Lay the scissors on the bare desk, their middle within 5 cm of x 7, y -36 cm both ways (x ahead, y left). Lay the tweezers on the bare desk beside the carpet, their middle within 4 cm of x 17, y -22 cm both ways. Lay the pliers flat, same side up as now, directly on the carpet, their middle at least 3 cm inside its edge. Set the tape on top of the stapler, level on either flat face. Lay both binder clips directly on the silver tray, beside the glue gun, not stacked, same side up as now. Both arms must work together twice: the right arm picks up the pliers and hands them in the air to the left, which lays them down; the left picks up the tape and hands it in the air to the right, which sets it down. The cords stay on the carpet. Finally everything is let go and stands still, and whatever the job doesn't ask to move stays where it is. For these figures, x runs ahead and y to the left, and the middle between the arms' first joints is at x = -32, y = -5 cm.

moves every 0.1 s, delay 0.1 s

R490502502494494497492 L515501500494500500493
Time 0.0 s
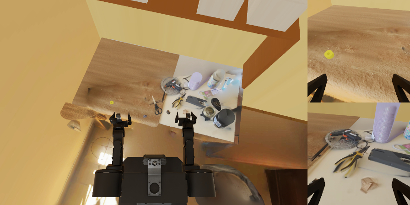C568 R557793349499533594600500501099e568793230 L444795348500535594600499501099e434794228

R480503504489488495492 L532501500488501500492
R472498510488484493484 L556495501485503497483
R471496514486482492489 L567488505484504497488
R468497514486481492482 L565487507486504496483
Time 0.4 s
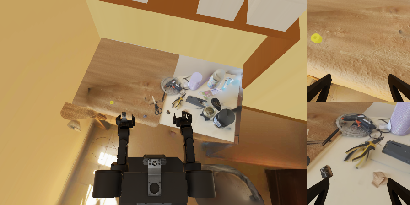C568 R545797350482556581596493525076e573792239 L461799346500562579600499500077e443795236

R470503512485481492489 L560493505485503497490e524499538
R471509510483481492483 L550500504486503498487e514498535
R473512511484482491489 L546504505488505500493
R477512511486484492486 L534507503490502500491
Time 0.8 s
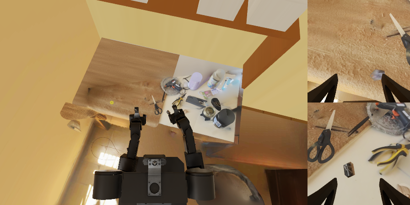C568 R532801353470575559585493552053e577789255 L478801346503577564600497499061e451795246

R481514509487486494492 L533505502492503498495e507496522
R492509506492492496500 L519501502496502499500e497497517
R500504505497498498500 L508497505500503502500
R502501501 L498499503
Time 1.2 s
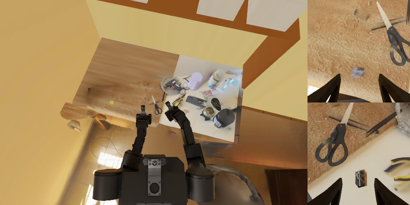C568 R528804354468581549579495561047e577787263 L485802346506580559600494498057e454794251

L498499503
L498498503
L498498503
L500498502
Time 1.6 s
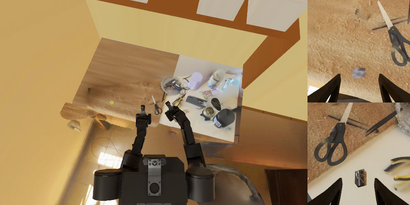C568 R528804354468582548579495561047e577787263 L485802346505580559600495498057e454794251

hold
R500498502
R500498501
hold
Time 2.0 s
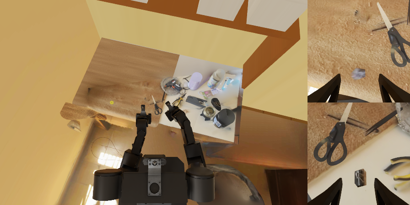C568 R529803355468582548579495561047e577787264 L485802346506580559600495497057e453794252

hold
hold
R501509499498500500500 L499510501499500501500
R502519499496501500500 L499519501497499502500
R502522499495501500500 L498522500496499503500
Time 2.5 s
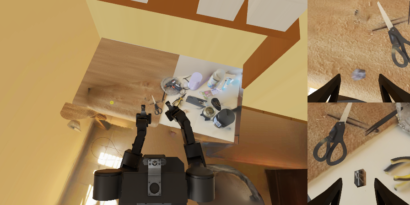C568 R529806355468583547579496561047e578787264 L485805347504581558600497498057e452794252

R501520498496500501500 L499518500498500502500e485499507
R500514498497499501500 L499512500499500501500e482498509
R500512498 L498509501
R500508499 L501505502
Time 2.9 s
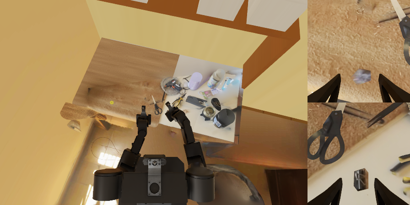C568 R529811354467584543579499561047e578786264 L483810347501582557600500498057e449793254

R500505499499500501500 L503504500499500500500
R500503499 L503501500e495499506
R501503499 L503500500e495499505
R501502500
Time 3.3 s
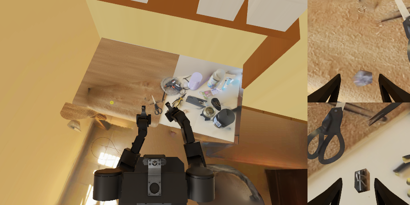C568 R529812354466584543579500562047e578786264 L484811347501582557600501498057e448793255

R501502500
R501502499
hold
hold
hold
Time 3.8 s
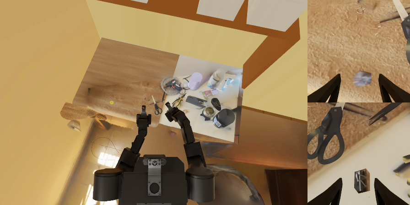C568 R529812354466584543579500562047e578786264 L484811347501582557600500498057e447793255

hold
R500500500500500500460 L501500499500500500460
R500500500500500500460 L501500499500500500460
R500500500500500500468 L500500500500500500460
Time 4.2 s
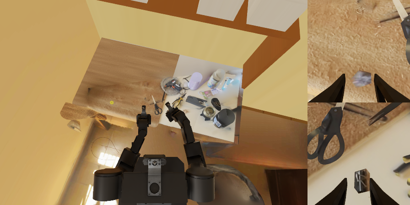C568 R529812354466584543579500562022e578786264 L484811347501582557600500498030e447793255

R500500500500500500480 L500500500500500500470e496499503
R500491500500501499480 L500491500501500499470
R500482500501501499480 L500482500501501500470
R498473501 L500472501503500499490
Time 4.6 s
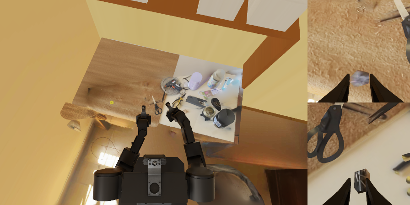C568 R530812354468585541579500561022e578786264 L484810346501584555600499499030e446793256

R496466502504499500490 L501464505505500499490
R499472518504508500490 L505469516505507500490e486492525
R502479534503517501490e487496522 L510477526504514500490e478488535
R504485543501523502490e479494529 L507482535503520503490
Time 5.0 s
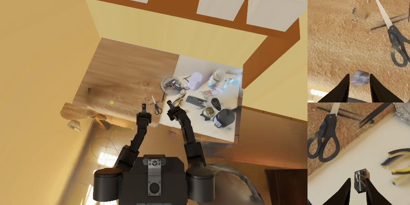C568 R533804359475585547587498549022e575786267 L487800350508582557599498488030e443790263

R502491545500524501490 L509488538501522503490
R501495545498525501490 L507498537502521504490
R501496546498525502490 L506506535502520504490
R502497547499525502490 L500521519499514504490
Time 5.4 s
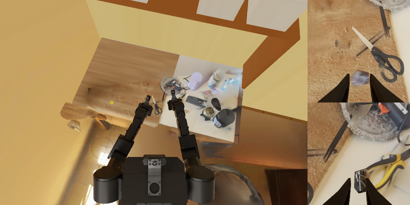C568 R537802376494585552599498513022e565782280 L493798364526580554590500455030e435784276

R502501546498526501490 L495527508499508503490
R496511541497524502490 L496526500497504501490
R492517537496522502490 L497523498496502501490
R490521525495515501490e480470534 L499517499
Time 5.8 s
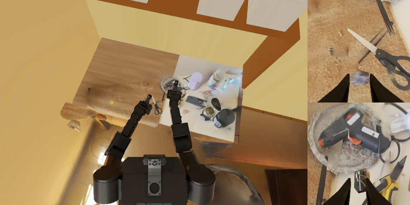C568 R540804394513585551597500475022e554774294 L492806366529582550586501448030e432781280

R488522517496507500490e488474527 L499514499498500500490
R492513507497502499490 L499510499
R494506500 L499508498498500500490
R492498502 L500505498
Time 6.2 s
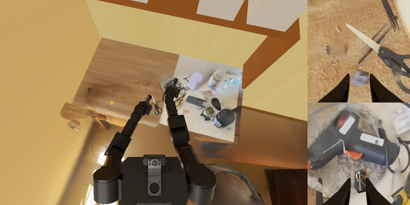C568 R539810397518587546595498468022e550767301 L492809367530582549586500448030e432781280

R492495503 L500504499
R492494503 L499504499
R494494503 L500503499
R497496503 L500503499
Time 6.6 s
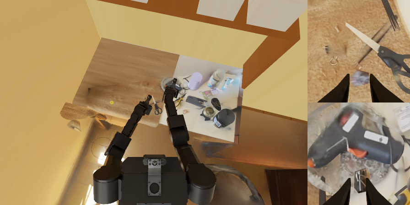C568 R538809398517587547595499469022e549767301 L492809366530582549586500448030e432781280

R499498501 L500503499
L500503499
L500502499
L500502499
hold
R499503501501498500490 L500501499500501501522
R498506502501497500490 L500501499500500501522
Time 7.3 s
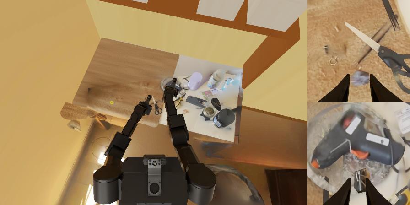C568 R537809399516587548595499469022e549767302 L492809366530582548585500448031e432781280

R498508501501497500490 L499492500500500501520
R498509501501497499490 L499479501
R499508501 L500467504504499499500
R499508499499499500490e506498502 L501461505505499498500
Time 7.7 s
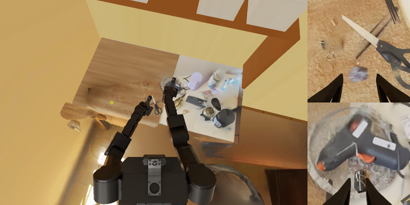C568 R536810400515585551596500472022e549766302 L492808364528585545585500448050e431781280

R499505500500498500490e507497503 L481466508505497499500
R504501503501498497490 L460472513506494499500
R505501501 L437478515505491501500
R505501500 L433481513504491501500
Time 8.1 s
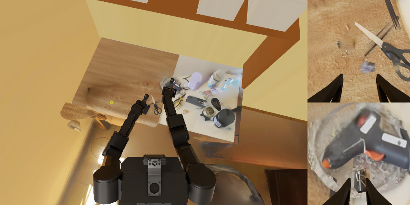C568 R533811400512585551597501474022e549766302 L479802366524584549588502453050e425779279

R504500501 L435481511504491500500
R504500501 L436482511504491500500
R504500501 L435487510503491501500
R504500501e508497503 L434493509503491501500
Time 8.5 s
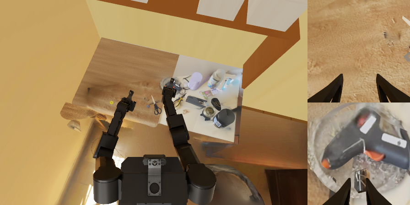C568 R533811400512585551597502474022e550766303 L451796371517582554593505464050e410775275

R503500500e509496503 L437500508502491501500
R503500500 L438508506500490501500
L448512504500492500500
R499502499 L454512504500493500500
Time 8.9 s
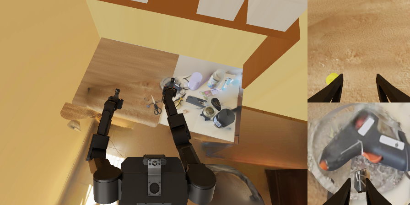C568 R534811400513585551597501475022e551765303 L430799374510582557596506474050e402772272

R499502499 L464510502500494500500
R499501499 L470507502501495500500
L484503501
L492501499
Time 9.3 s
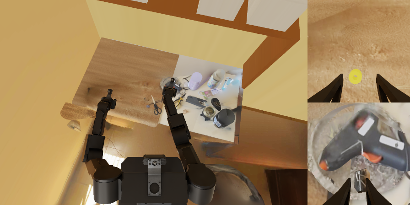C568 R534811400513585551597501475022e551765303 L421803375507582557597507478050e399771271

L498498500
L498497500
L498497500
L498497500
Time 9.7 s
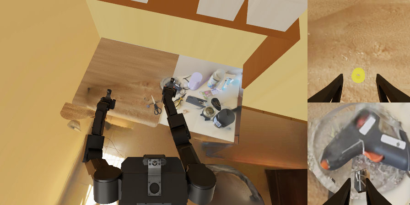C568 R534811400513585551597501475022e551765303 L420803375507582557598507479050e399771271

L499497500
L500497501
L501498500
L501498500
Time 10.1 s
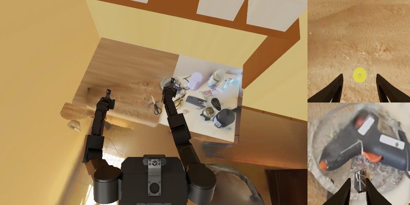C568 R534811400513585551597501475022e551765303 L420802374507582558598507479050e399771270

L501498500
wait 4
R500501500500500500514 L498510500498500499500
R500501500500500500510 L495519499497500498500
R500491500500500500509 L495523499497500497500
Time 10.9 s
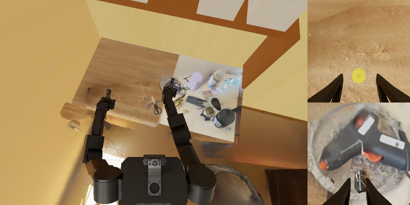C568 R534811400513585550597501475030e552765303 L420805375509581557597505478050e399771270

R500482500500501501500 L497521500498501497500
R500473502 L498516499498501498500
R499468503503501500500 L498514499498500498500
R490475497503492499500 L500510500
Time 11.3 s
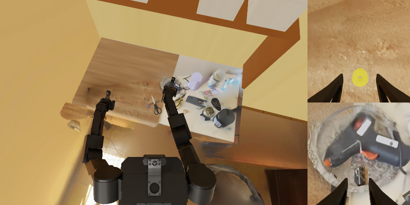C568 R534805399512586549596502473031e554765303 L420809375512581557597502476050e399771270

R481484490503482498500e519509490 L501508500499501499500
R476493480502476498505e524514485 L502506500
R475501473500472497505 L501505499
R471499472501472498505 L500504499
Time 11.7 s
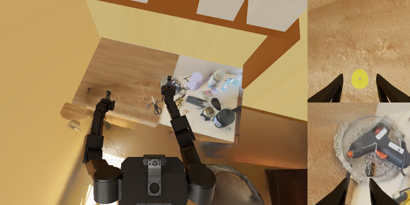C568 R526800394498585552600499505035e560767301 L420810375513581557597501476050e399771270

R469493475502472498500 L501504500
R469493475502472499500 L501504500
R471496475501473499500 L501503500
R473501474500473498506
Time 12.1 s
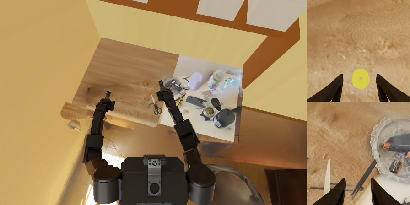C568 R513796385479584549590497544037e567769297 L419811375513582556597501476050e399771270

R472502474501473498506
R472504474501473498506
R472505474500473498500
R473507477501473497500
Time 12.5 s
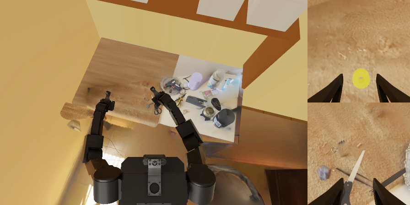C568 R499799372461585535560495580044e570767298 L419811375513582556597501476050e399771270

R474506481501473498500
R479506486501477498505
R485508491501482497505
R493506495500491498500
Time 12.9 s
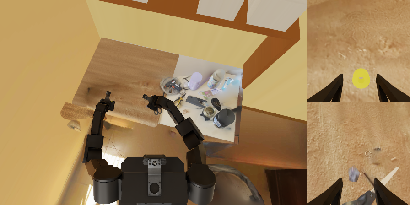C568 R491801365454586523532492594048e570764301 L419811375513582556597501476050e399771270

R498502501
R498498502
R498498502
R498498502
R498498502
R499498502
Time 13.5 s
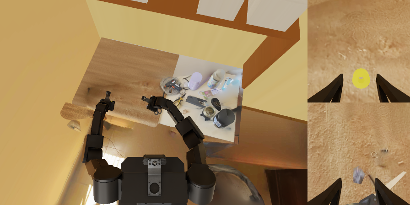C568 R491802365454586522531492595048e570763302 L419811375513582556597501476050e399771270

R499498502
R499498501
hold
hold
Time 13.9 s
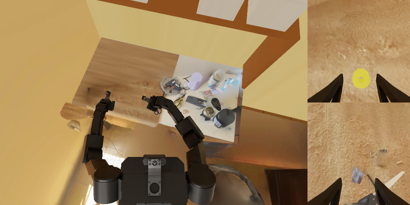C568 R491802365454586522531492595048e570763302 L419811375513582556597501476050e399771270

hold
R501510501498500502500 L500500500500500500460
R503520502497500504500 L500500500500500500460
R504523502497500504500 L500500500500500500463
R501520500498498504500 L500500500500500500477
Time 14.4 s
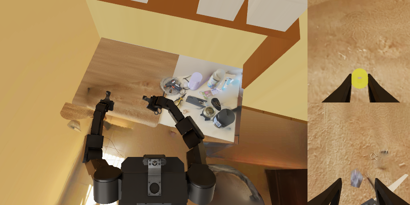C568 R491806367447582520531497595048e570763302 L419811375513582556597501476024e399771270

R499515499499498503500 L500500500500500500477
R501513499499499502500 L500500500500500500477
R499508498
R498507498500498500500
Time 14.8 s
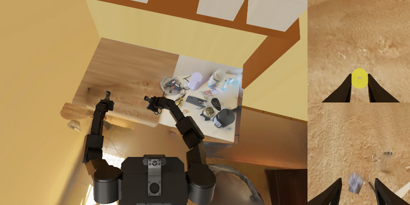C568 R491809367443580519530499595048e570763302 L419811375513582556597501476024e399771270

R498505498
R499504498
R498501499
R498501499
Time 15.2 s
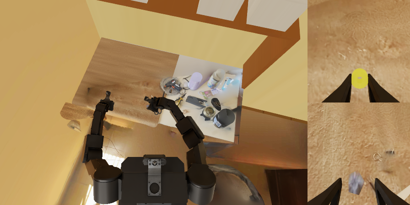C568 R490810367442580518530500596048e570763302 L419811375513582556597501476024e399771270

R498501499
R498501499
R498501499
hold
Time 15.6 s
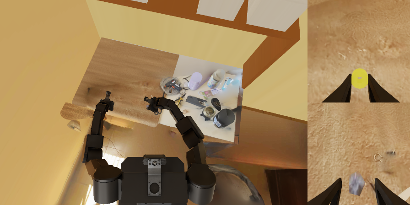C568 R490810366443580518529499596048e570763302 L419811375513582556597501476024e399771270

hold
hold
hold
R500500500500500500460 L500491500
R500500500500500500460 L500482500500499501490
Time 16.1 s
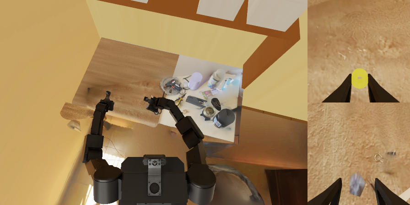C568 R490810366443580518529499596034e569763302 L419811374513582555597500476024e399771270

R500500500500500500466 L500472501501499502490
R500500500500500500480 L500465503503499502490
R500491500500500499480 L510459503503500500490
R500482500501501498480 L519455504503500498490
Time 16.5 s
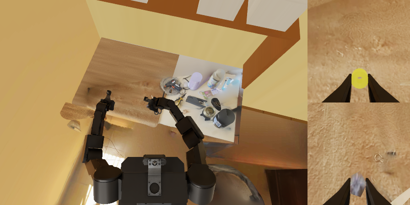C568 R491810366446582518529498596021e569763303 L422803372511585552597501477024e399771271

R499473501502501498490 L526453506505503489490
R498466500502500499490 L531455505504506479490
R514475508502509501490 L529460503502506476490
R530484517502518502490 L528459503502505474490
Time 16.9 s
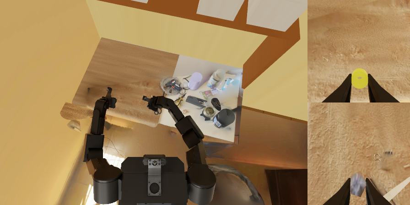C568 R492800369449583524537496593021e572763301 L434789372540577550591473470024e401771273

R547495517499523501490 L529458503501505474490
R558506514497526500490 L529459503501506474490e504497510
R558508513497527500490 L531461503501506474490e503496510
R555503514498527500490 L527469501500506477490
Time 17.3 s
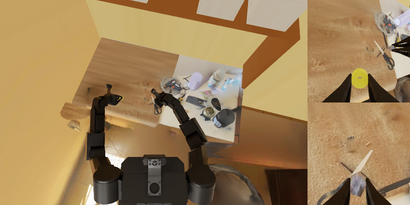C568 R510800377460584537565498576021e576766298 L446775372568557546573443463024e405772275

R553500515499527501490 L532474499499507476490
R555502516499527501490 L538475500499506473490e517506508
R554507517497527500490 L539476500499506473490e517506508
R554511518497528500490 L537485498499507477490
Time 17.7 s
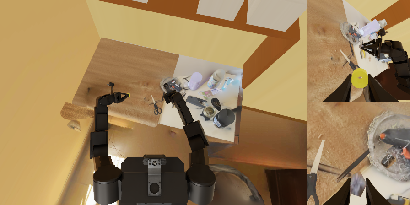C568 R533798387479584550591498540021e579768295 L461764370590525535540418458024e412775278

R540519521497525500490 L544488498499508473490
R527524523497522500490 L547491498498507472490
R508522522497514501490 L540496498497506474490e530511504
R496517519498507501490 L537497497497506475490e528508504
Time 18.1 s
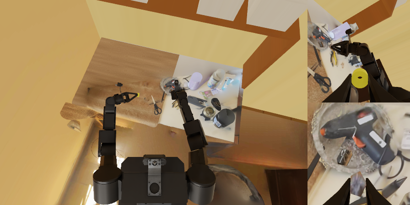C568 R542806394493586551599498517021e576767296 L477758369596490526503411455024e422778280

R500511509498504500490 L533507496496506483490
R504507501498503500490 L532504496496505483490
R505503499 L519504497498503490490
R503502499 L506506499498501497490e502501500
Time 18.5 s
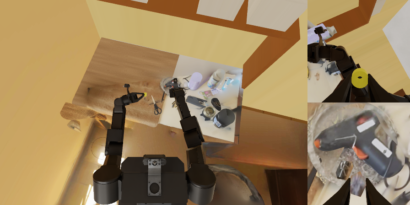C568 R542808397494586550599498514021e572765300 L488758368593471520481411458024e431780281

R503502499 L499504500e495499499
R503502499 L499504498
R503502499 L495503500
R503502499 L496502500
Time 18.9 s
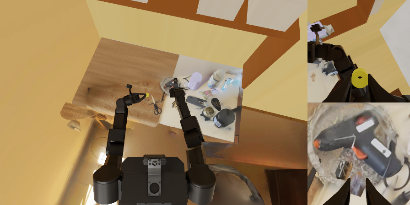C568 R542808397494586550599499513021e572765300 L489759368594471520481411459024e431780281

R502502499 L497502500
R502502499 L498501500
L498501500
hold
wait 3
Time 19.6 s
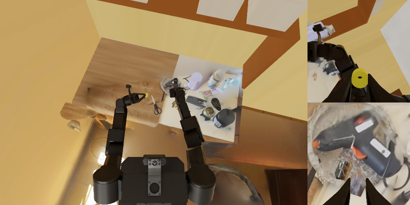C568 R542808397494586551599499513021e572765300 L488759368594471520481411459024e431780281

R501504500
R501507501501499500490
R501507502
R500506502501499501490
R499503502
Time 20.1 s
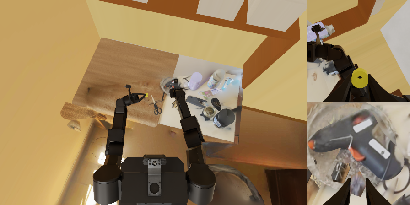C568 R543811398494585552599499513021e572765300 L488759368594471520481411459024e431780281

R500501502501499500490
R499501502
R499500502501499501490
hold
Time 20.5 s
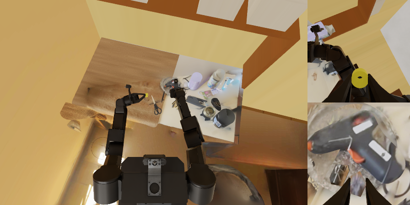C568 R543811399493584554599499515021e572765300 L488759368594471520481411459024e431780281

hold
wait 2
R500500500500500500514
R500500500500500500508
R499491500500501500507
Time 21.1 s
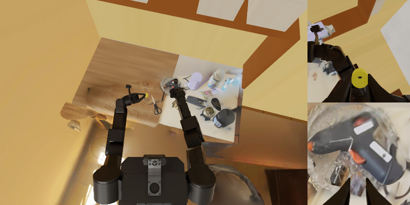C568 R543811399493584554599499515029e572765300 L488759368594471520481411459024e431780281

R499482500
R497471502502501500500
R497464504503501500500
R492465500509494503500
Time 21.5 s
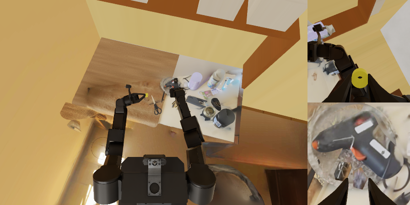C568 R541806397494586551599499513029e574766298 L488759368594471520481411459024e431780281

R490467496515487507500
R490471487517484510500
R491482479516483510500
R487480479517482510505
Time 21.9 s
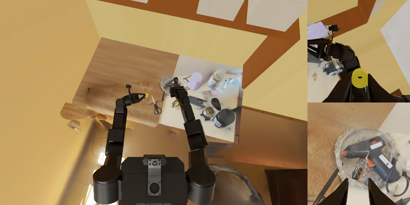C568 R535794394467568565592508538030e581769292 L488759368594471520481411459024e431780281

R486474482518482510505
R486472483518482510506
R487476482517482510500
R486480481516482510500
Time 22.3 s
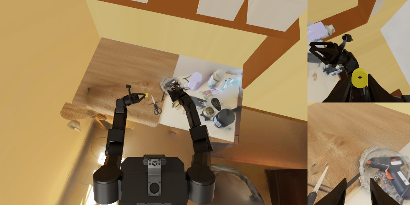C568 R527782388438542567576508565035e588770286 L488759368594471520481411459024e431780281

R486483481516482510500
R484485482515482510505
R485490484514483508505
R483489486515483508505
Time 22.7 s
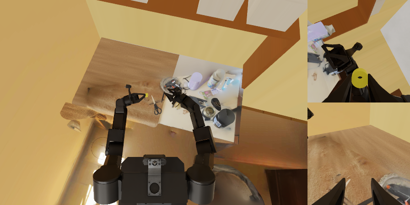C568 R520774380418516556557503582039e591768286 L488759368594471520481411459024e431780281

R483483489516483508500
R482480491516483508500
R480481491516482509500
R478483491516482509505
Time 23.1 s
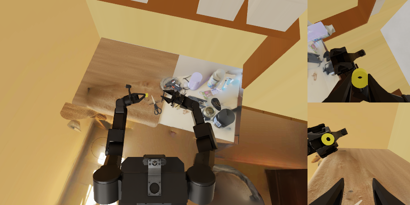C568 R513766373405488530532485594042e590763293 L488759368594471520481411459024e431780281

R475484490515482509505
R471482488516481509505
R471483487516480509500
R474485490515483507500
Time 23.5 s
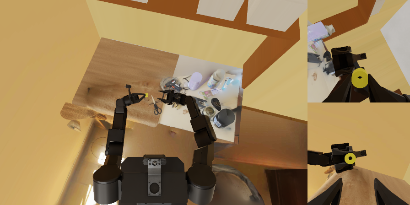C568 R504759367405469499510466593047e584755303 L488759368594471520481411459024e431780281

R476488492513486505500
R485494495507492502500
R493499499502497499500
hold
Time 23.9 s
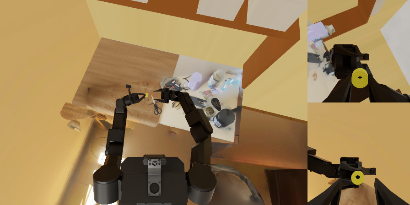C568 R499757365407465487503459591047e580750309 L488759368594471520481411459024e431780281

hold
R498499500
R498499500
R499498501
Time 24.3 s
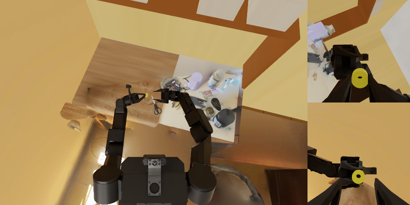C568 R499757365407466487502459591047e579750309 L488759368594471520481411459024e431780281

R500498501
hold
hold
hold
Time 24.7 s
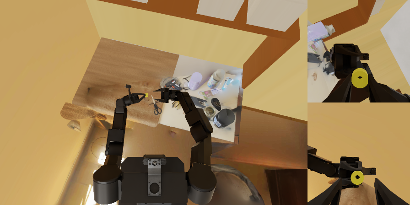C568 R499757366407466486502458591048e579749309 L488759368594471520481411459024e431780281

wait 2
R491502500500500499500
R481504500
R476504499499499499500
R475502499
R482501501
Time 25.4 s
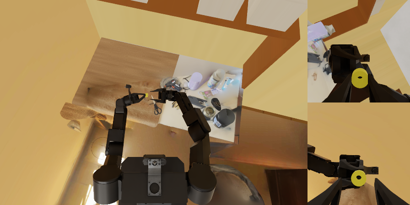C568 R492759366407467486501459591048e575750310 L488759368594471520481411459024e431780281

R487500502
R493500501
R496500499
R498499500
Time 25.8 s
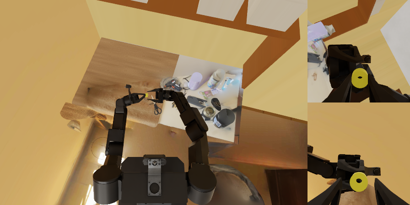C568 R490759366406468486501459591048e572750311 L488759368594471520481411459024e431780281

R498499500
R498499500
R498499499
R497499499
R498498499
R498498499
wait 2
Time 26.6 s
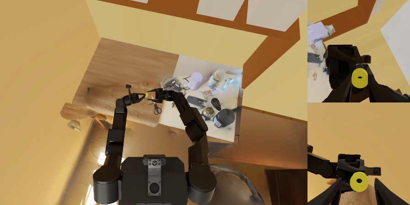C568 R489759366406468486501459591048e572750311 L488759368594471520481411459024e431780281

R500499500500500500460
R500499500500500500460
R500499500500500500467
R500499500500500500476
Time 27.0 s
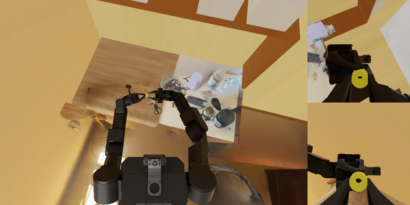C568 R489759366406468487501459591025e572750311 L488759368594471520481411459024e431780281

R501500500500500500476
R501500500500500500476
L500500500500500500527
L501500500500500500527
R508499500 L501500500500500500524
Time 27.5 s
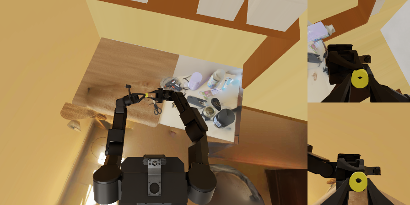C568 R489759366406468487501459591025e573749311 L488759368594471520481411459046e430780281

R514498499 L500500499500500500505e492497502
R523496498 Le490496502
R534496498 L501503498
R536503502494508496490
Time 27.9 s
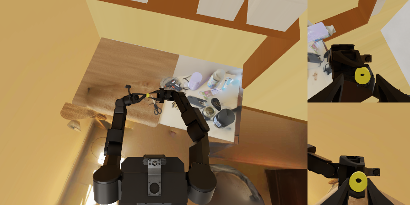C568 R497757367405470489502460592025e579751308 L487760368594472521482410460049e428780281

R532510504488515494490 L502497500
R535516500484518495490 L500498500507503506500
R538525498481519494490 L498499499513506513500
R542521500482520493490 L492501504515506519500e472473525
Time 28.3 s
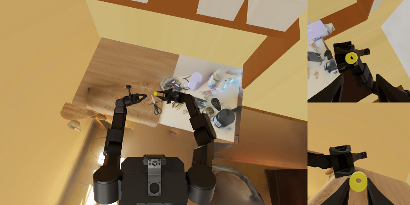C568 R510763370404483521524482595025e589759296 L488760366597480512488414450049e425776285

R541517502483521492490 L487498507518506521500e467467527
R539515502484520493490 L487502505518508524500
R538518500483520493490 L489502505517507522500
R538519500482520492490 L491501504518507521500
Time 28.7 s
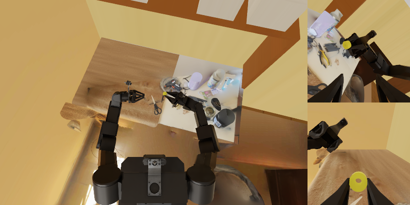C568 R524769374413502549549499587025e596767283 L485761366600506500504428431049e417766293

R537518497483519492490 L489500504518507521500e475463521
R536516498483519491490 L487499505518507520500e473459521
R536515499483519492490 L484502504518508524500
R535514499484519492490 L487501504517507521500
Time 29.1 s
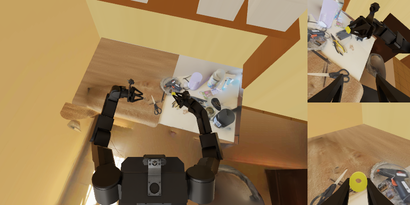C568 R542777378436532570576513564025e600771273 L481762366591540494514456411049e410753300

R536515499483520492490 L491499503518507520500
R535516499482520492490 L489498503519507521500e483465511
R535516500482519492490 L489493502520509520500e480461511
R534517502483519491490 L486494501518509521500
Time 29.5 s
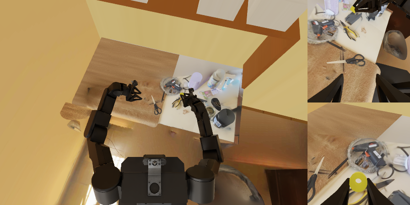C568 R558785378465560572593516533025e600771272 L477763367574567499512485402049e407745304

R535516504483520491490 L492493501515507516500
R531512507484520492490 L498497499509504509500
R528515509484519492490 L499495499503502502500e490482502
R524524505483518492490 L498496500e489480502
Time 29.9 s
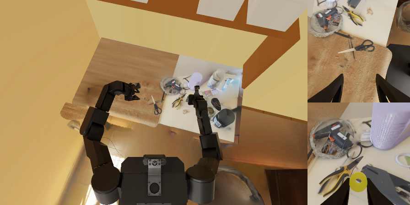C568 R573790380494578562600507501025e598770277 L478763367568574502508495400049e404739306

R524530503482518492490 L492497501501500503500
R515529501488511496490 L496496501
R510527502494505498490 L499497500
R507520498497502499490 L499497501
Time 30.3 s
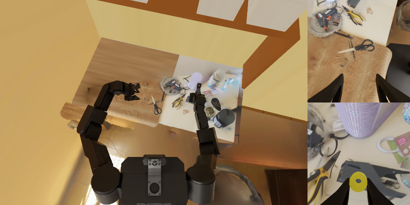C568 R579798381507586551599501486025e596768282 L477763367567575502508496400049e402735306

R503513497 L499497501e495492500
R500507497 L498498501e495492500
R499507497 L497500500
R500507497
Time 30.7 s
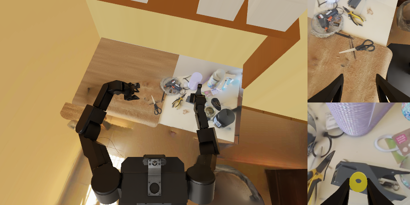C568 R580799381507586551599500486025e595768282 L476762367567574503508497400049e402734306

R499506497
R500505498
R499504498
R500504498
R500503498
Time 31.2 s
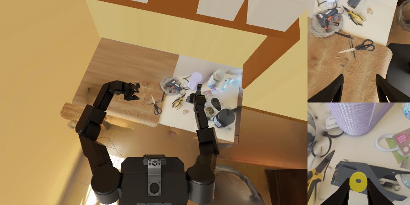C568 R580799381507586550599500486025e595768282 L476762367567575503508497400049e402734306

R500503498
R500502499
hold
hold
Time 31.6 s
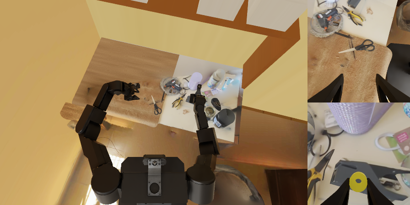C568 R580800381507586550599500486025e595768282 L476762367567575503508497400049e402734306

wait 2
R501507499498499501490
R502514498497499501490
R503516497496499501490
R499514497497498502490
R498510498498498502490
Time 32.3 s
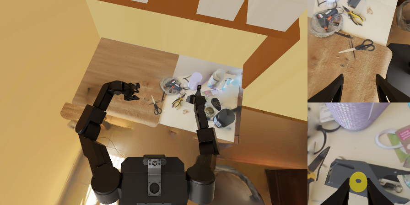C568 R580805380506588547599500488025e595769282 L476762367567575503508497400049e402734306

R498508498498499502490
R498506499
R498504500499499502490
R497502500
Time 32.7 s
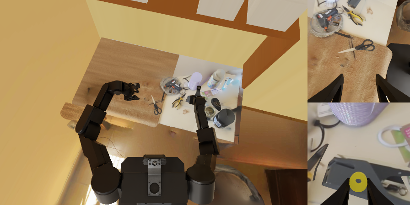C568 R580807380504589546599501489025e595769282 L476762367567575503508497400049e402734306

hold
hold
hold
R499499501500500501522
R500499501500500501522
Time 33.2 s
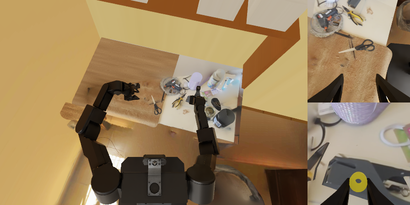C568 R580808380504589545599501490026e595769282 L476762367567575503508497400049e402734306

R500490501501500500519
R501480501501501499500
R501470502503501499500
R500464505504501499500
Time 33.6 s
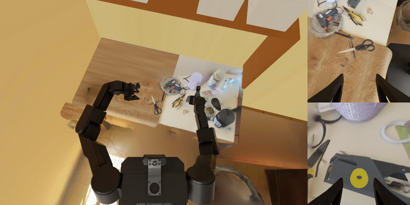C568 R578806378503590543599503489045e594769282 L476762367567575503508497400049e402734306

R488471503506508498505
R477478503509516497505
R454487499510517500510
R440496494509518501508e452519509
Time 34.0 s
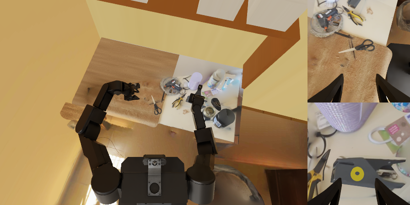C568 R574797379518585549594500466052e587771284 L476762367567575503508497400049e402734306

R445504489508520500511e449517507
R452505490507521499508
R456512492506520501510
R461518493505519500507
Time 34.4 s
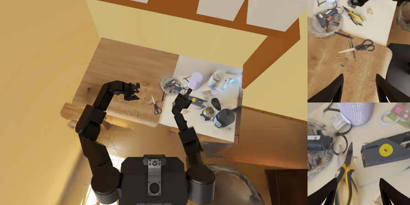C568 R555798375534579551578507438065e567777287 L476762367567575503508497400049e402734306

R473519493502516499507
R480518494501512499500
R494510498501507499500
R500504499
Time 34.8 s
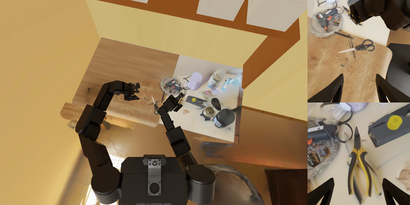C568 R545804373544576548567508426071e551779288 L476762367567575503508497400049e402734306

R504500500
R505499501
R505499500
R505499500
R503499501
R502499501
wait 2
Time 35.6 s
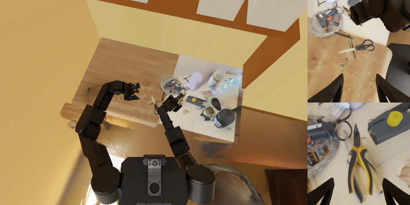C568 R545804373544576548566508426071e550779287 L476762367567575503508497400049e402734306

hold
R501508500498499499500
R502517498495498498500
R502520498494498498500
R501517499495498498500
R500513500496498499500
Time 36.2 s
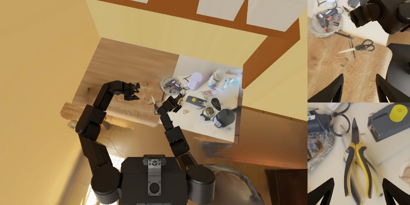C568 R546810373545578544568502427071e550779287 L476762367567575503508497400049e402734306

R500511500497498499500
R501507500
R500504501
R500502501
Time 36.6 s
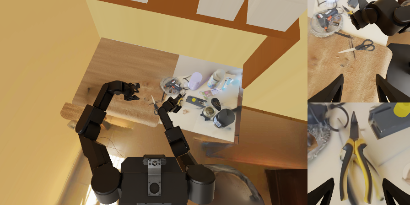C568 R546813373545578543569500428071e550779288 L476762367567575503508497400049e402734306

R499502500e505498503
Re506498503
R498497502
R501498502
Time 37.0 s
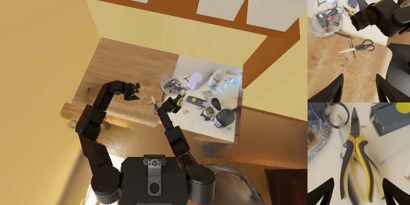C568 R545814372544579543569500428071e551779288 L476762367567575503508497400049e402734306

R501498502
R501498502
R501498502
hold
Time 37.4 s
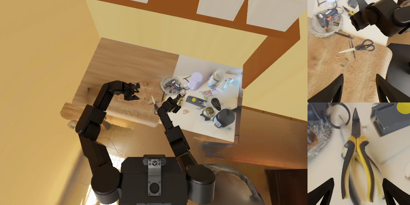C568 R545813373544579543570500428071e551778288 L476762367567575503508497400049e402734306

hold
hold
hold
hold
R500500500500499500460
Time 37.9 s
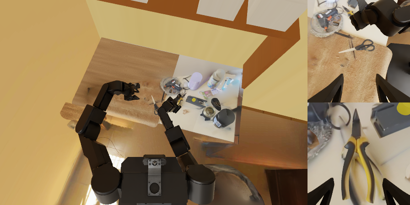C568 R545813373544579543570500428065e551778288 L476762367567575503508497400049e402734306

R500500500500499500460
R501500500500500500460
R501501499500500500460
R500491499501501501460
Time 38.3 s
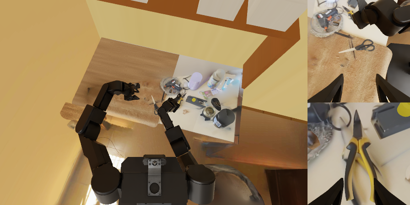C568 R545813373544579543570500428043e552778289 L476762367567575503508497400049e402734306

R500483499501501501460
R500474500503501500490
R499467504505501500490
R491466507506495500490
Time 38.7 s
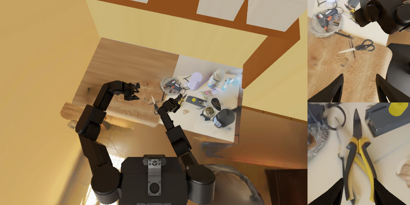C568 R546808371544580541568500426043e554777289 L476762367567575503508497400049e402734306

R483469507505488500490
R481476504505479500490
R483479502505474501490
R486485496504472502490
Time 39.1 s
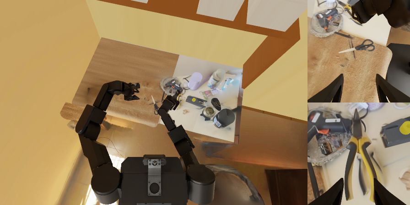C568 R539797375531578555585504447043e561777289 L476762367567575503508497400049e402734306

R486488493504472501490
R485485494504472502490
R482483495504471502490
R485482496505472501490e527498490
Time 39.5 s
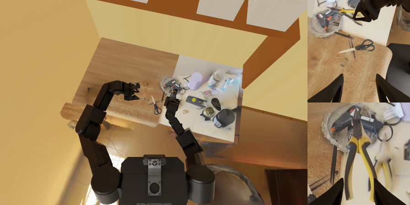C568 R532792375499576565599507492043e575776285 L476762367567575503508497400049e402734306

R485485494504472501490
R486487494503473502490
R489486496503473501490
R490484498503474501490
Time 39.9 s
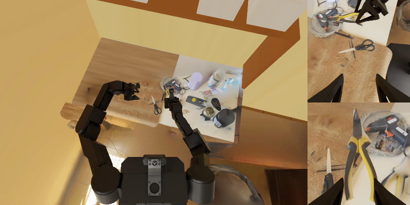C568 R525790372473575561595510530043e584773284 L476762367567575503508497400049e402734306

R488477503505474501490
R488478505505474501490
R490485504504474500490
R490491502502474500490
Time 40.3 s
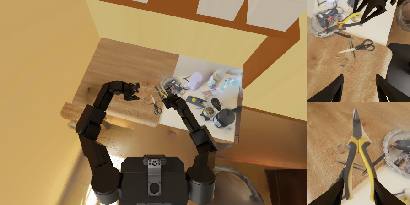C568 R517780370444569546570510571043e592764290 L476762367567575503508497400049e402734306

R489492502502474500490
R488492503503474500490
R487493502502474500490
R487497501501475499490
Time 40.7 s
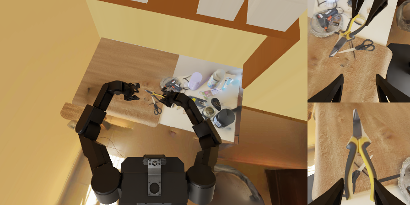C568 R512777368430567525539507592043e593755297 L476762367567575503508497400049e402734306

R484498501501475500490
R482499500501477501490
R480500500500480501490
R489501501499490500490
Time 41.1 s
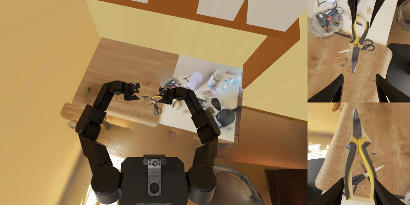C568 R507776367425567500504504600043e588746307 L476762367567575503508497400049e402734306

R495502505
R497501500
R497500500
R497499499
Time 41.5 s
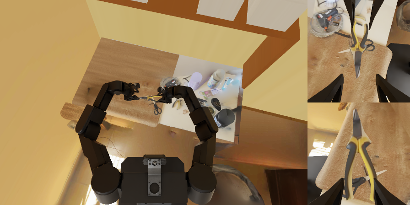C568 R507777367426567499504505600043e585744309 L476762367567575503508497400049e402734306

R497499499
R497499499
R497499500
R497499500
R498499500
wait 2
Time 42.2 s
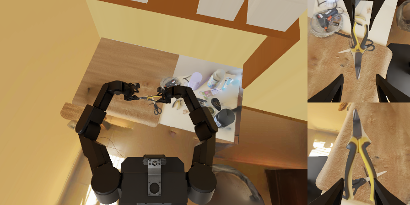C568 R506777367426567499503505600043e585744309 L476762367567575503508497400049e402735306

hold
L508511502500498500500
L517521503
L524526500499499499500
L530529498498499498500
L523524498498499498500
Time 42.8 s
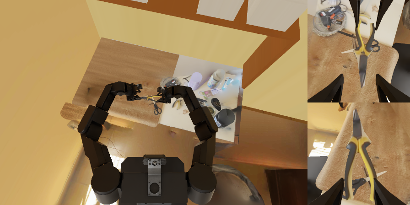C568 R506776367425567499503505600043e585744309 L482770369565576507511499401049e405738307

L517518499498499498500
L510511500
L508508498
L506507497
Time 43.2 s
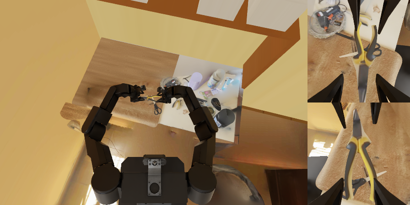C568 R506776367425567499503505600043e585744309 L484772369565575508512499401049e408740307

L506506497
L506507497
L505505498
L503502500
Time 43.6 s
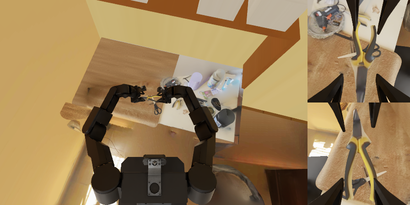C568 R506776367425567499503505600043e585744309 L486774369566575506512498401049e408741307

hold
hold
hold
L500500500500500500460
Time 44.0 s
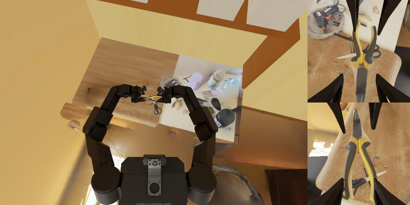C568 R506776367425567499503505600043e585744309 L486774369566575506512498401042e409742307

L500500500500500500460
L500500500500500500465
L499500500500500500477
L499500500500500500477
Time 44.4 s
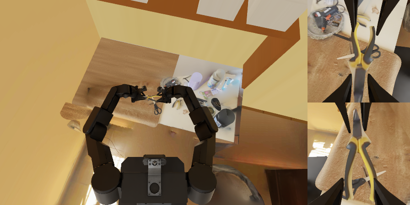C568 R506776368425567500504505600043e585744309 L486774369566575506512498401023e409742307

L499500500500500500477
R499500499501499500531
R499500499501499500531
R500500500500500500527 L491499500
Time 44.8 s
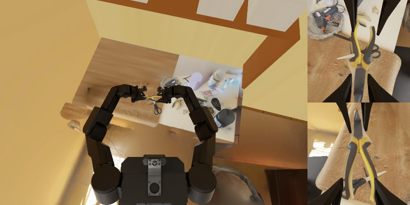C568 R506776367425566499503505600068e585744309 L486774369566575506512498401023e408742307

R500501501500501500507 L484497500
L471495502
L459492504
L448504514501488500490
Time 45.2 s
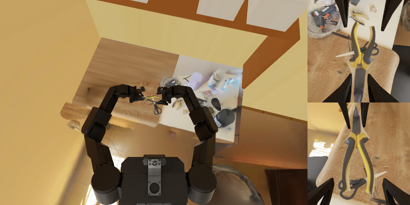C568 R506776367425566499503505600071e585744309 L479774367567574504510497401023e405742304

L446515522502479499490
R501507498499510499500 L441527521501474498490
R501512496498520498500 L438535519501472498490
R500519482498522499500 L437532520502472497490
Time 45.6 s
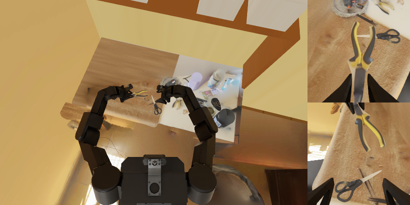C568 R504776370426567511519505598071e586749306 L458783378562572530544499410023e397745296

R505526480497525498500 L437528521502472497490
R503520481497526499505 L443531519502474498490
R499513482498525500505 L449535516501476499490
R498513483499525500500 L468537508500482499490
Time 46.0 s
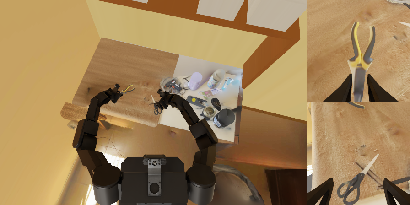C568 R509786368441572537559508580075e588763293 L437796386549569554574500433023e393752288

R497516482498526499500 L484536502500487499490
R491516481497526500500 L498527499502495497490
R490515481497525501500 L507520499504501495490
R493517483497526501505 L504512501504502497490e507507501
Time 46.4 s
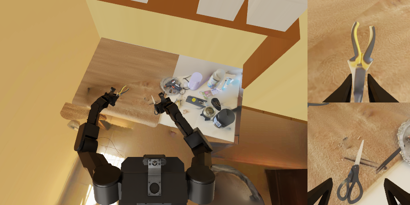C568 R511792365464574556588506547076e581775284 L432808387545565562581500441023e394756285

R495520484496526500505 L500511500502501498490e505505501
R494522483495526500500 L502506501502500496490
R493523484495526499500e455520483 L502504501
R494525484495523499500e458515485 L503501501
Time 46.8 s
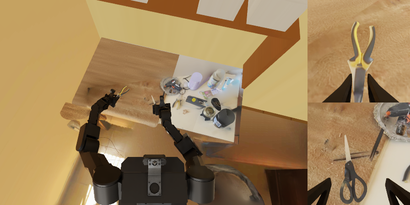C568 R512795362492575566600504507080e567783279 L431811387546562563581500441023e396757285

R495529485493522500500 L505499501
R501522490495512499500 L505499501
R498516494496502500500 L505499501
R501511494497500500500 L505498501
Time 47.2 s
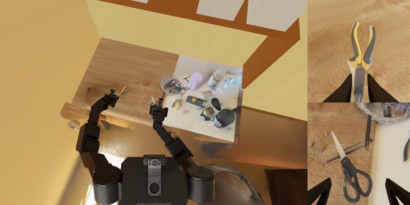C568 R511800359505577563599505487080e556785276 L431812387546562563581499441023e396757285

R502511494497500500500 L505498501
R501510494 L504498501
R501511494 L502498501
R502508496
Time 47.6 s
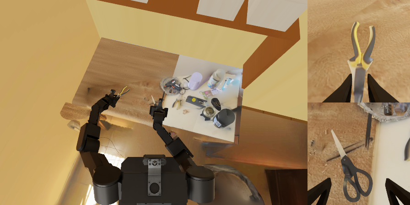C568 R511802358505578562599505487080e556786276 L432812387547562563581499441023e396757285

R502505497
hold
hold
R499509499498499499500 L500500500500500500522
R500518499496498498500 L500500500500500500522
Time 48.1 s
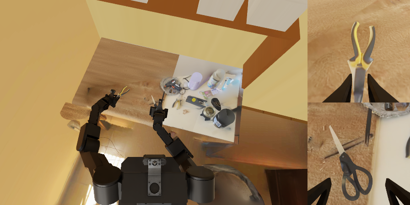C568 R510803358504579561599504488080e556786275 L432812387547562563581499441024e396757285

R500521498495498498500 L500491500500500501519
R499518498495498498500 L500482500499500501500
R498513499497498499500 L499472501499500500500
R499510500498499499500 L494467502499499501500
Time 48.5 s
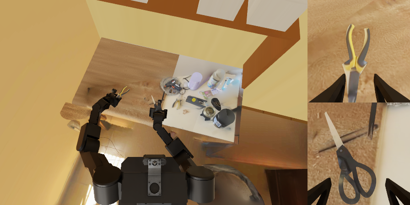C568 R510810357504582557600502491080e556786275 L435808386548565559579498439042e396757285

R500506500e506496507 L489470502
R500505500499499499500e507496507 L490474503
R499499503501497498500 L492484502
R504494507 L492489503
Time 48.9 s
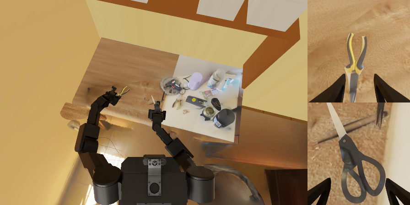C568 R508813355502584554600503492080e556786275 L435801386547566559579498439042e394756284

R504495507 L491493502
R504494507 L490494502
R504494506 L490493502
R503495506 L490494502
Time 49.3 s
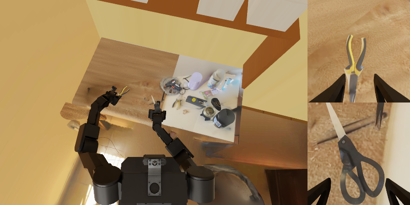C568 R509813356503584555600502492080e557786276 L435801386547565559579498439042e394756284

R500496504 L492495502
R500498502 L496497502
L499497501
L499498501
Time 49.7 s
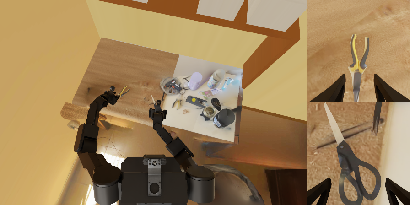C568 R509812357503583555600502492080e557785276 L433800386546565560580498440042e393756284

L499498501
hold
hold
hold
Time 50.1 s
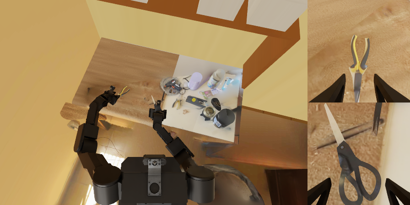C568 R509812357503583555600502492080e557785277 L433799387546565560580499440042e393756284

hold
hold
R500500500500500500460
R500500500500500500460
R500499500500500500460
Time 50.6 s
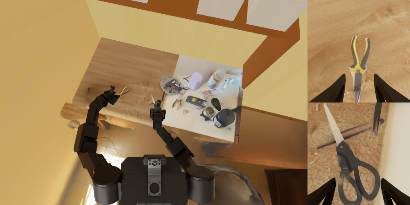C568 R509812357503583555600502492056e557785277 L433799387546565560580499440042e393756284

R499500499500500500460
R499500499500500500460
R498500499500500500460
hold
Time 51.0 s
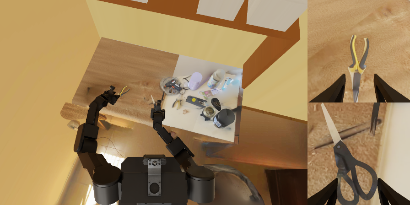C568 R509812357503584555600502492056e557785277 L432799387544566561582499442042e395757284

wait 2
R499491499 L519499500499497501500
R500482499501501501490 L537498500497494501500
R499473501503501501490 L568494497498496499500
R498466503505501502490 L590500493497497498500
R513463499504496501490 L594500491497497499500
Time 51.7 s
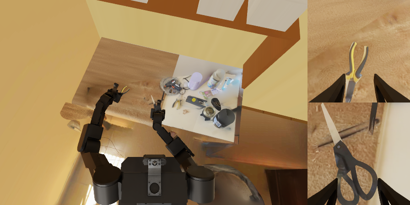C568 R509806356503584554600502490056e561784278 L446796389534569563589499453042e401761286

R529463493502491499490 L588497492497496500500
R552474487502489497490 L587500492496496500496
R559482483502488498490 L589502491496496499500
R563489478501489498490 L588504493496495500500
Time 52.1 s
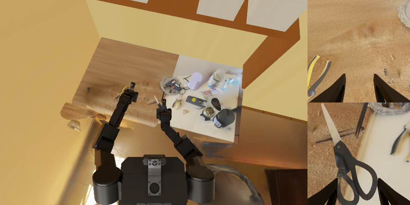C568 R528797351497584554600499509056e581779274 L477796388523574563594499467039e424769292

R563498472499489498490 L586507493496495500500
R562500471499489497490e571474463 L582511495495495501500e571503514
R563497473500490497490e570465463 L576516496495495501500
R564495474500488496490 L566520495494495500500
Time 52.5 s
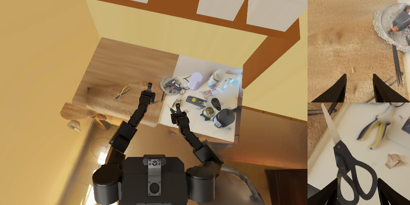C568 R549797343490585551597497524056e605770263 L502798387517576562597497476039e445771297

R564497473499489496490 L556520495495496502500
R563500472499489496490 L543516496496497503495
R563502473499489496490 L537513495497499502495
R558509475498491495490 L524508496e516488509
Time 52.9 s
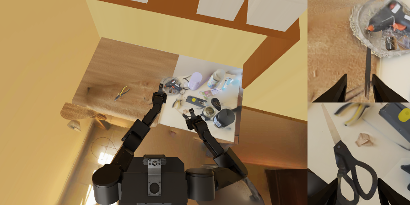C568 R574796332483586549589493545056e627751248 L519804386513580559599497483035e461767300

R553516479497493495490 L513505496e504490509
R534528486496495497490 L506500499501502504500
R519535492497497497490
R507531496499497503490 L499503500
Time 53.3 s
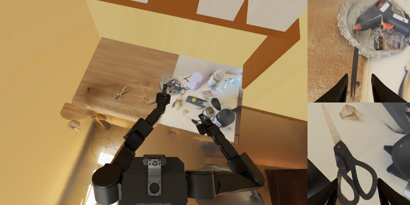C568 R586804329481586547584490553056e634741242 L521804386513580559598497482035e464765302

R499528494500496509490e496510494 L500503499
R502522494500497508490
R504518495499499506490 Le495493507
R503511498499500505490 Le494492508
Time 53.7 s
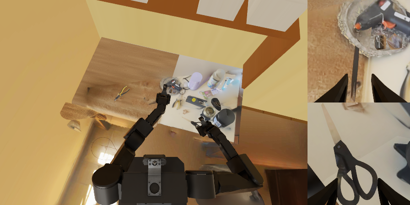C568 R586811328470584546582497558056e633742241 L521804385512580558598498482035e463765302

R502508498499500504490 L498498502
R500506498
R500504498 L502501499
R498502498 L502501498
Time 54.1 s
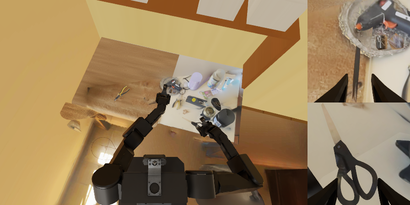C568 R587812328469583546582499558056e633743241 L521804386511580559598500482035e462764304

R498502498
R498502498
R498502498
R498502498
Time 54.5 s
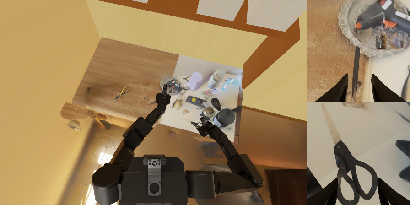C568 R586812328468583546582499558056e633743241 L521804385511580559598499482035e462763304

R499502498
R500502498
hold
hold
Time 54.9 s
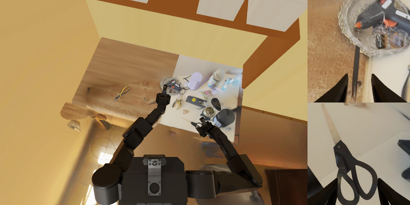C568 R586813328468583546582500558056e633743241 L521805386511580559598500482035e462763304

hold
hold
R500500500500500500526 L498509501499501500493
R500500500500500500526 L495518502499502501493
R500491500500501498522 L492522503498501502500
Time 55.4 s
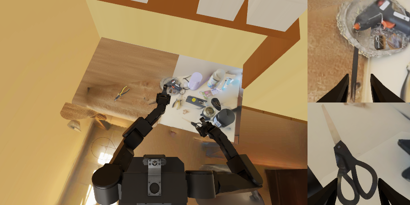C568 R586812328468583546582500558076e633743241 L522806386513579559598499480028e462763304

R500482499499502495505 L492522502498501502500
R497472499499502494500 L495516502
R493466500500501494500 L497512501499501501500
R488466498501499496500 L500508501e498494505
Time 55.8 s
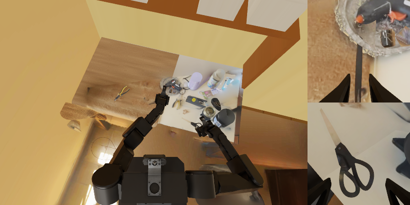C568 R587807327477587544585496552080e633742241 L520812387513580559597501477028e462763304

R480467497502498499500 L500505500500501499500e497494506
R479471496503497500500 L498505500
R482474497503497500500 L497506498
R491483498 L498505498
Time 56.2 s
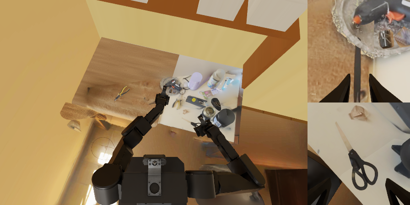C568 R581798325477587544585495553080e634740240 L521812388515579559597500476028e461761306

R495490500 L498505498
R499494501 L498505498
R500495501 L498505498
R500495502 L498504499
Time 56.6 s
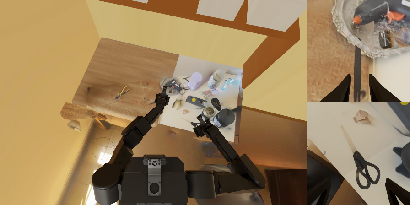C568 R579796325477586545584495554080e634740240 L521812388515579559597500476028e461761306

R500497501 L498503499
R500498501 L498503499
R500498501 L498502500
L498502500
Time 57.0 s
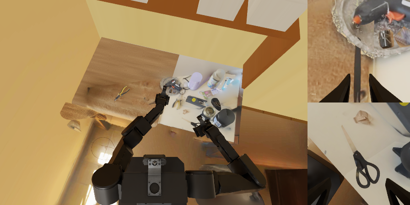C568 R580796325477586545584494554080e635739240 L521812388515579559597500476028e461761306

L498502500
L498502500
L498501500
L498501500
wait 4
L499501500499500501472
L499501500499500501472
L498501500499499500485
L500501499500499500491
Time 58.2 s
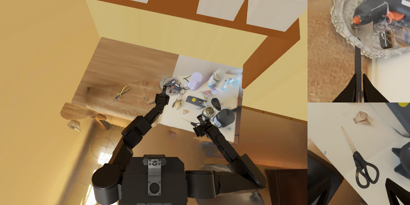C568 R580795325477586545584494554080e635739240 L520812388514579559597500476009e461761306

L500501499500499500491
L502501499499500500491
L502501499
hold
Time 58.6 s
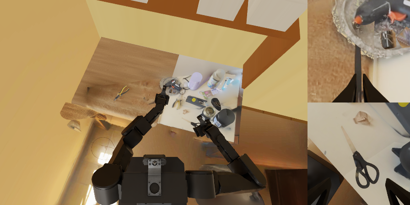C568 R580795325477586545584494554080e635739240 L520812388514580559597501476009e461761306

hold
hold
L502500499
L502500499
L502500499
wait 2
L500498495
L499496490
L498495481
L497495474502502499491
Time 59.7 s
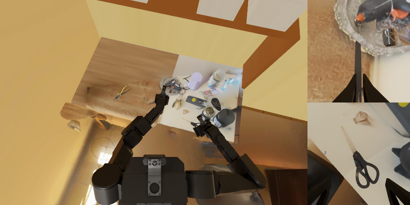C568 R580795325477586545584494554080e635739240 L518811385511581557598501479009e459763304

L498487471502503498491
L500478470502503498491
L501468474504503498491
L505459477505504497491e479499501
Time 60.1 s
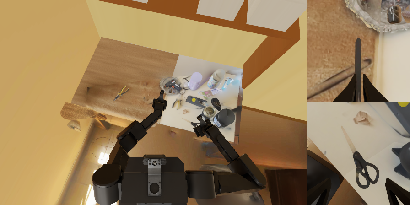C568 R580795325477586545584494554080e635739240 L514809374509583555598502480009e452768300

L519464482505513497491e484494505
L530475485504522498491
L534479485503524499491
L536477484504527500491
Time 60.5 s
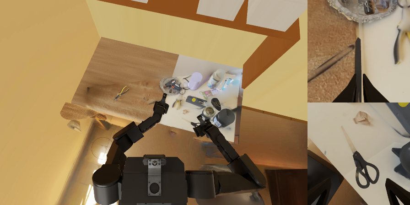C568 R580795325477586545584494554080e635739240 L524804365524583550589502454009e447767301

L536479484504528500491
L536482484504528500491
L533491485504527500491
L529499486503526500491
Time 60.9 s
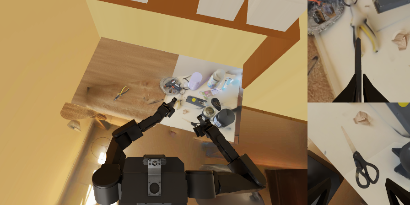C568 R580795325477586545584494554080e635739240 L536801358540582540568503426009e447764304

L516511493502519501491
L507515500502513501491
L504514502500509498491
L503510502500507496491
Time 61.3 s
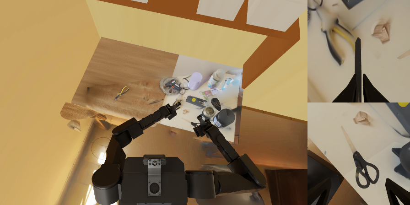C568 R580795325477586545584494554080e635739240 L540811356548583529550502413009e447761306

L503504502500505496491
L502501502500503497491
L503498502501503498491
L503497501501503498491
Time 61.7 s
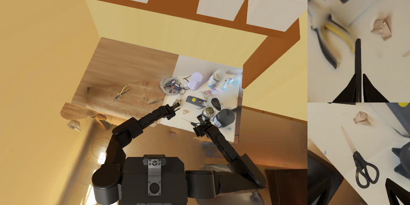C568 R580795325477586545584494554080e635739240 L540814356552581527547499412009e447761306

L503496500
L502496499
L502496499
L502495499
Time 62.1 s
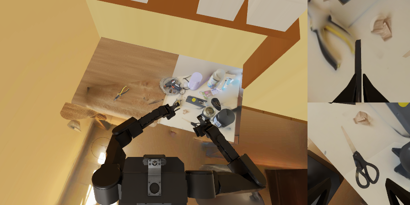C568 R580795325477586545584494554080e635739240 L540814356552581527547499412009e447761307

L503495499
L503495499
L502496499
L502496499
L502496500
L501496500
L501497500
L501497501
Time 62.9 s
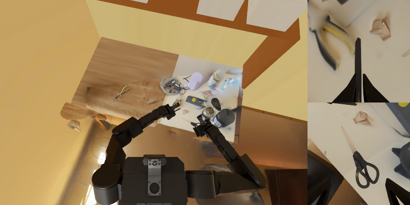C568 R580795325477586545584494554080e635739240 L540814356552581526546499411009e447761307

L501497501
L501498501
L501498500
hold
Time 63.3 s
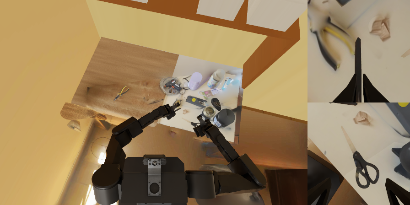C568 R580795325477586545584494554080e635739240 L540813356553581527546499411009e447761307

hold
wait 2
L500500500500499500521
L500500500500499500521
L500491499500499501518
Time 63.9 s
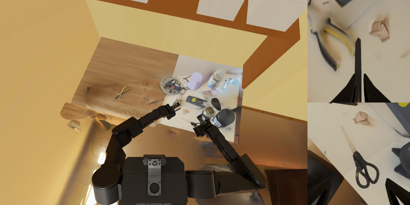C568 R580795325477586545584494554080e635739240 L541813356553581527546499411026e447760307

L500483500501498502500
L502474500502498501500
L502468502503498501500
L489469497502499500518
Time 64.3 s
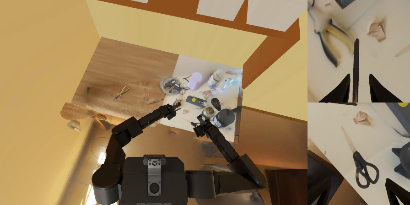C568 R580795325477586545584494554080e635739240 L540806355548583528549501413029e444760307

L476473490501500499518
L468479488501499499525
L472481487501499498516
L483486483500501498518
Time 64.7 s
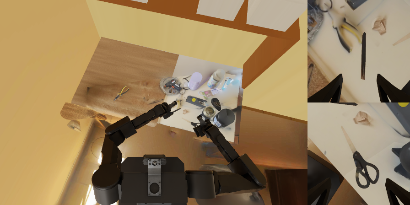C568 R580795325477586545584494554080e635739240 L529796353547582531549505413059e435759306

L486491484499501498510
L492496491499500499506
L497500496
L501502497
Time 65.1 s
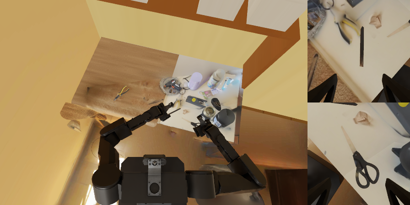C568 R580795325477586545584494554080e635739240 L525793350548582531548504412068e429759305

L501502497
L501503498
L501503498
L501501499
hold
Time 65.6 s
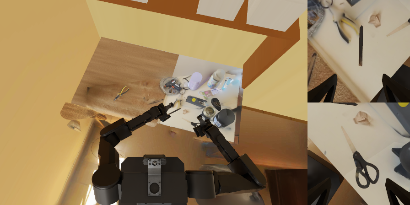C568 R580795325477586545584494554080e635739240 L525794349548582530549503413068e429760304

hold
hold
hold
hold
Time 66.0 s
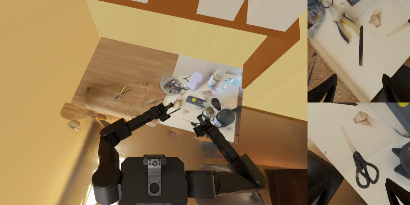C568 R580795325477586545584494554080e635739240 L525794349548582530549503413068e429760304

hold
hold
hold
hold
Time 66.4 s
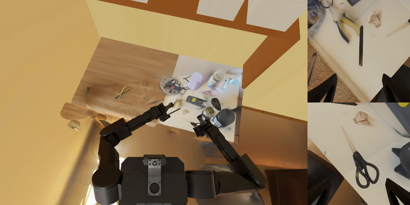C568 R580795325477586545584494554080e635739240 L525794349548582530549503413068e429760304

hold
hold
hold
hold
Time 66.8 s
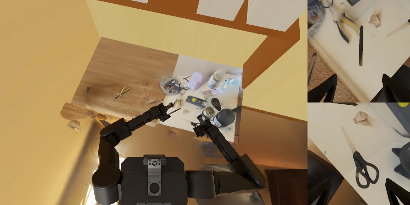C568 R580795325477586545584494554080e635739240 L525794349548582530549503413068e429760304

done
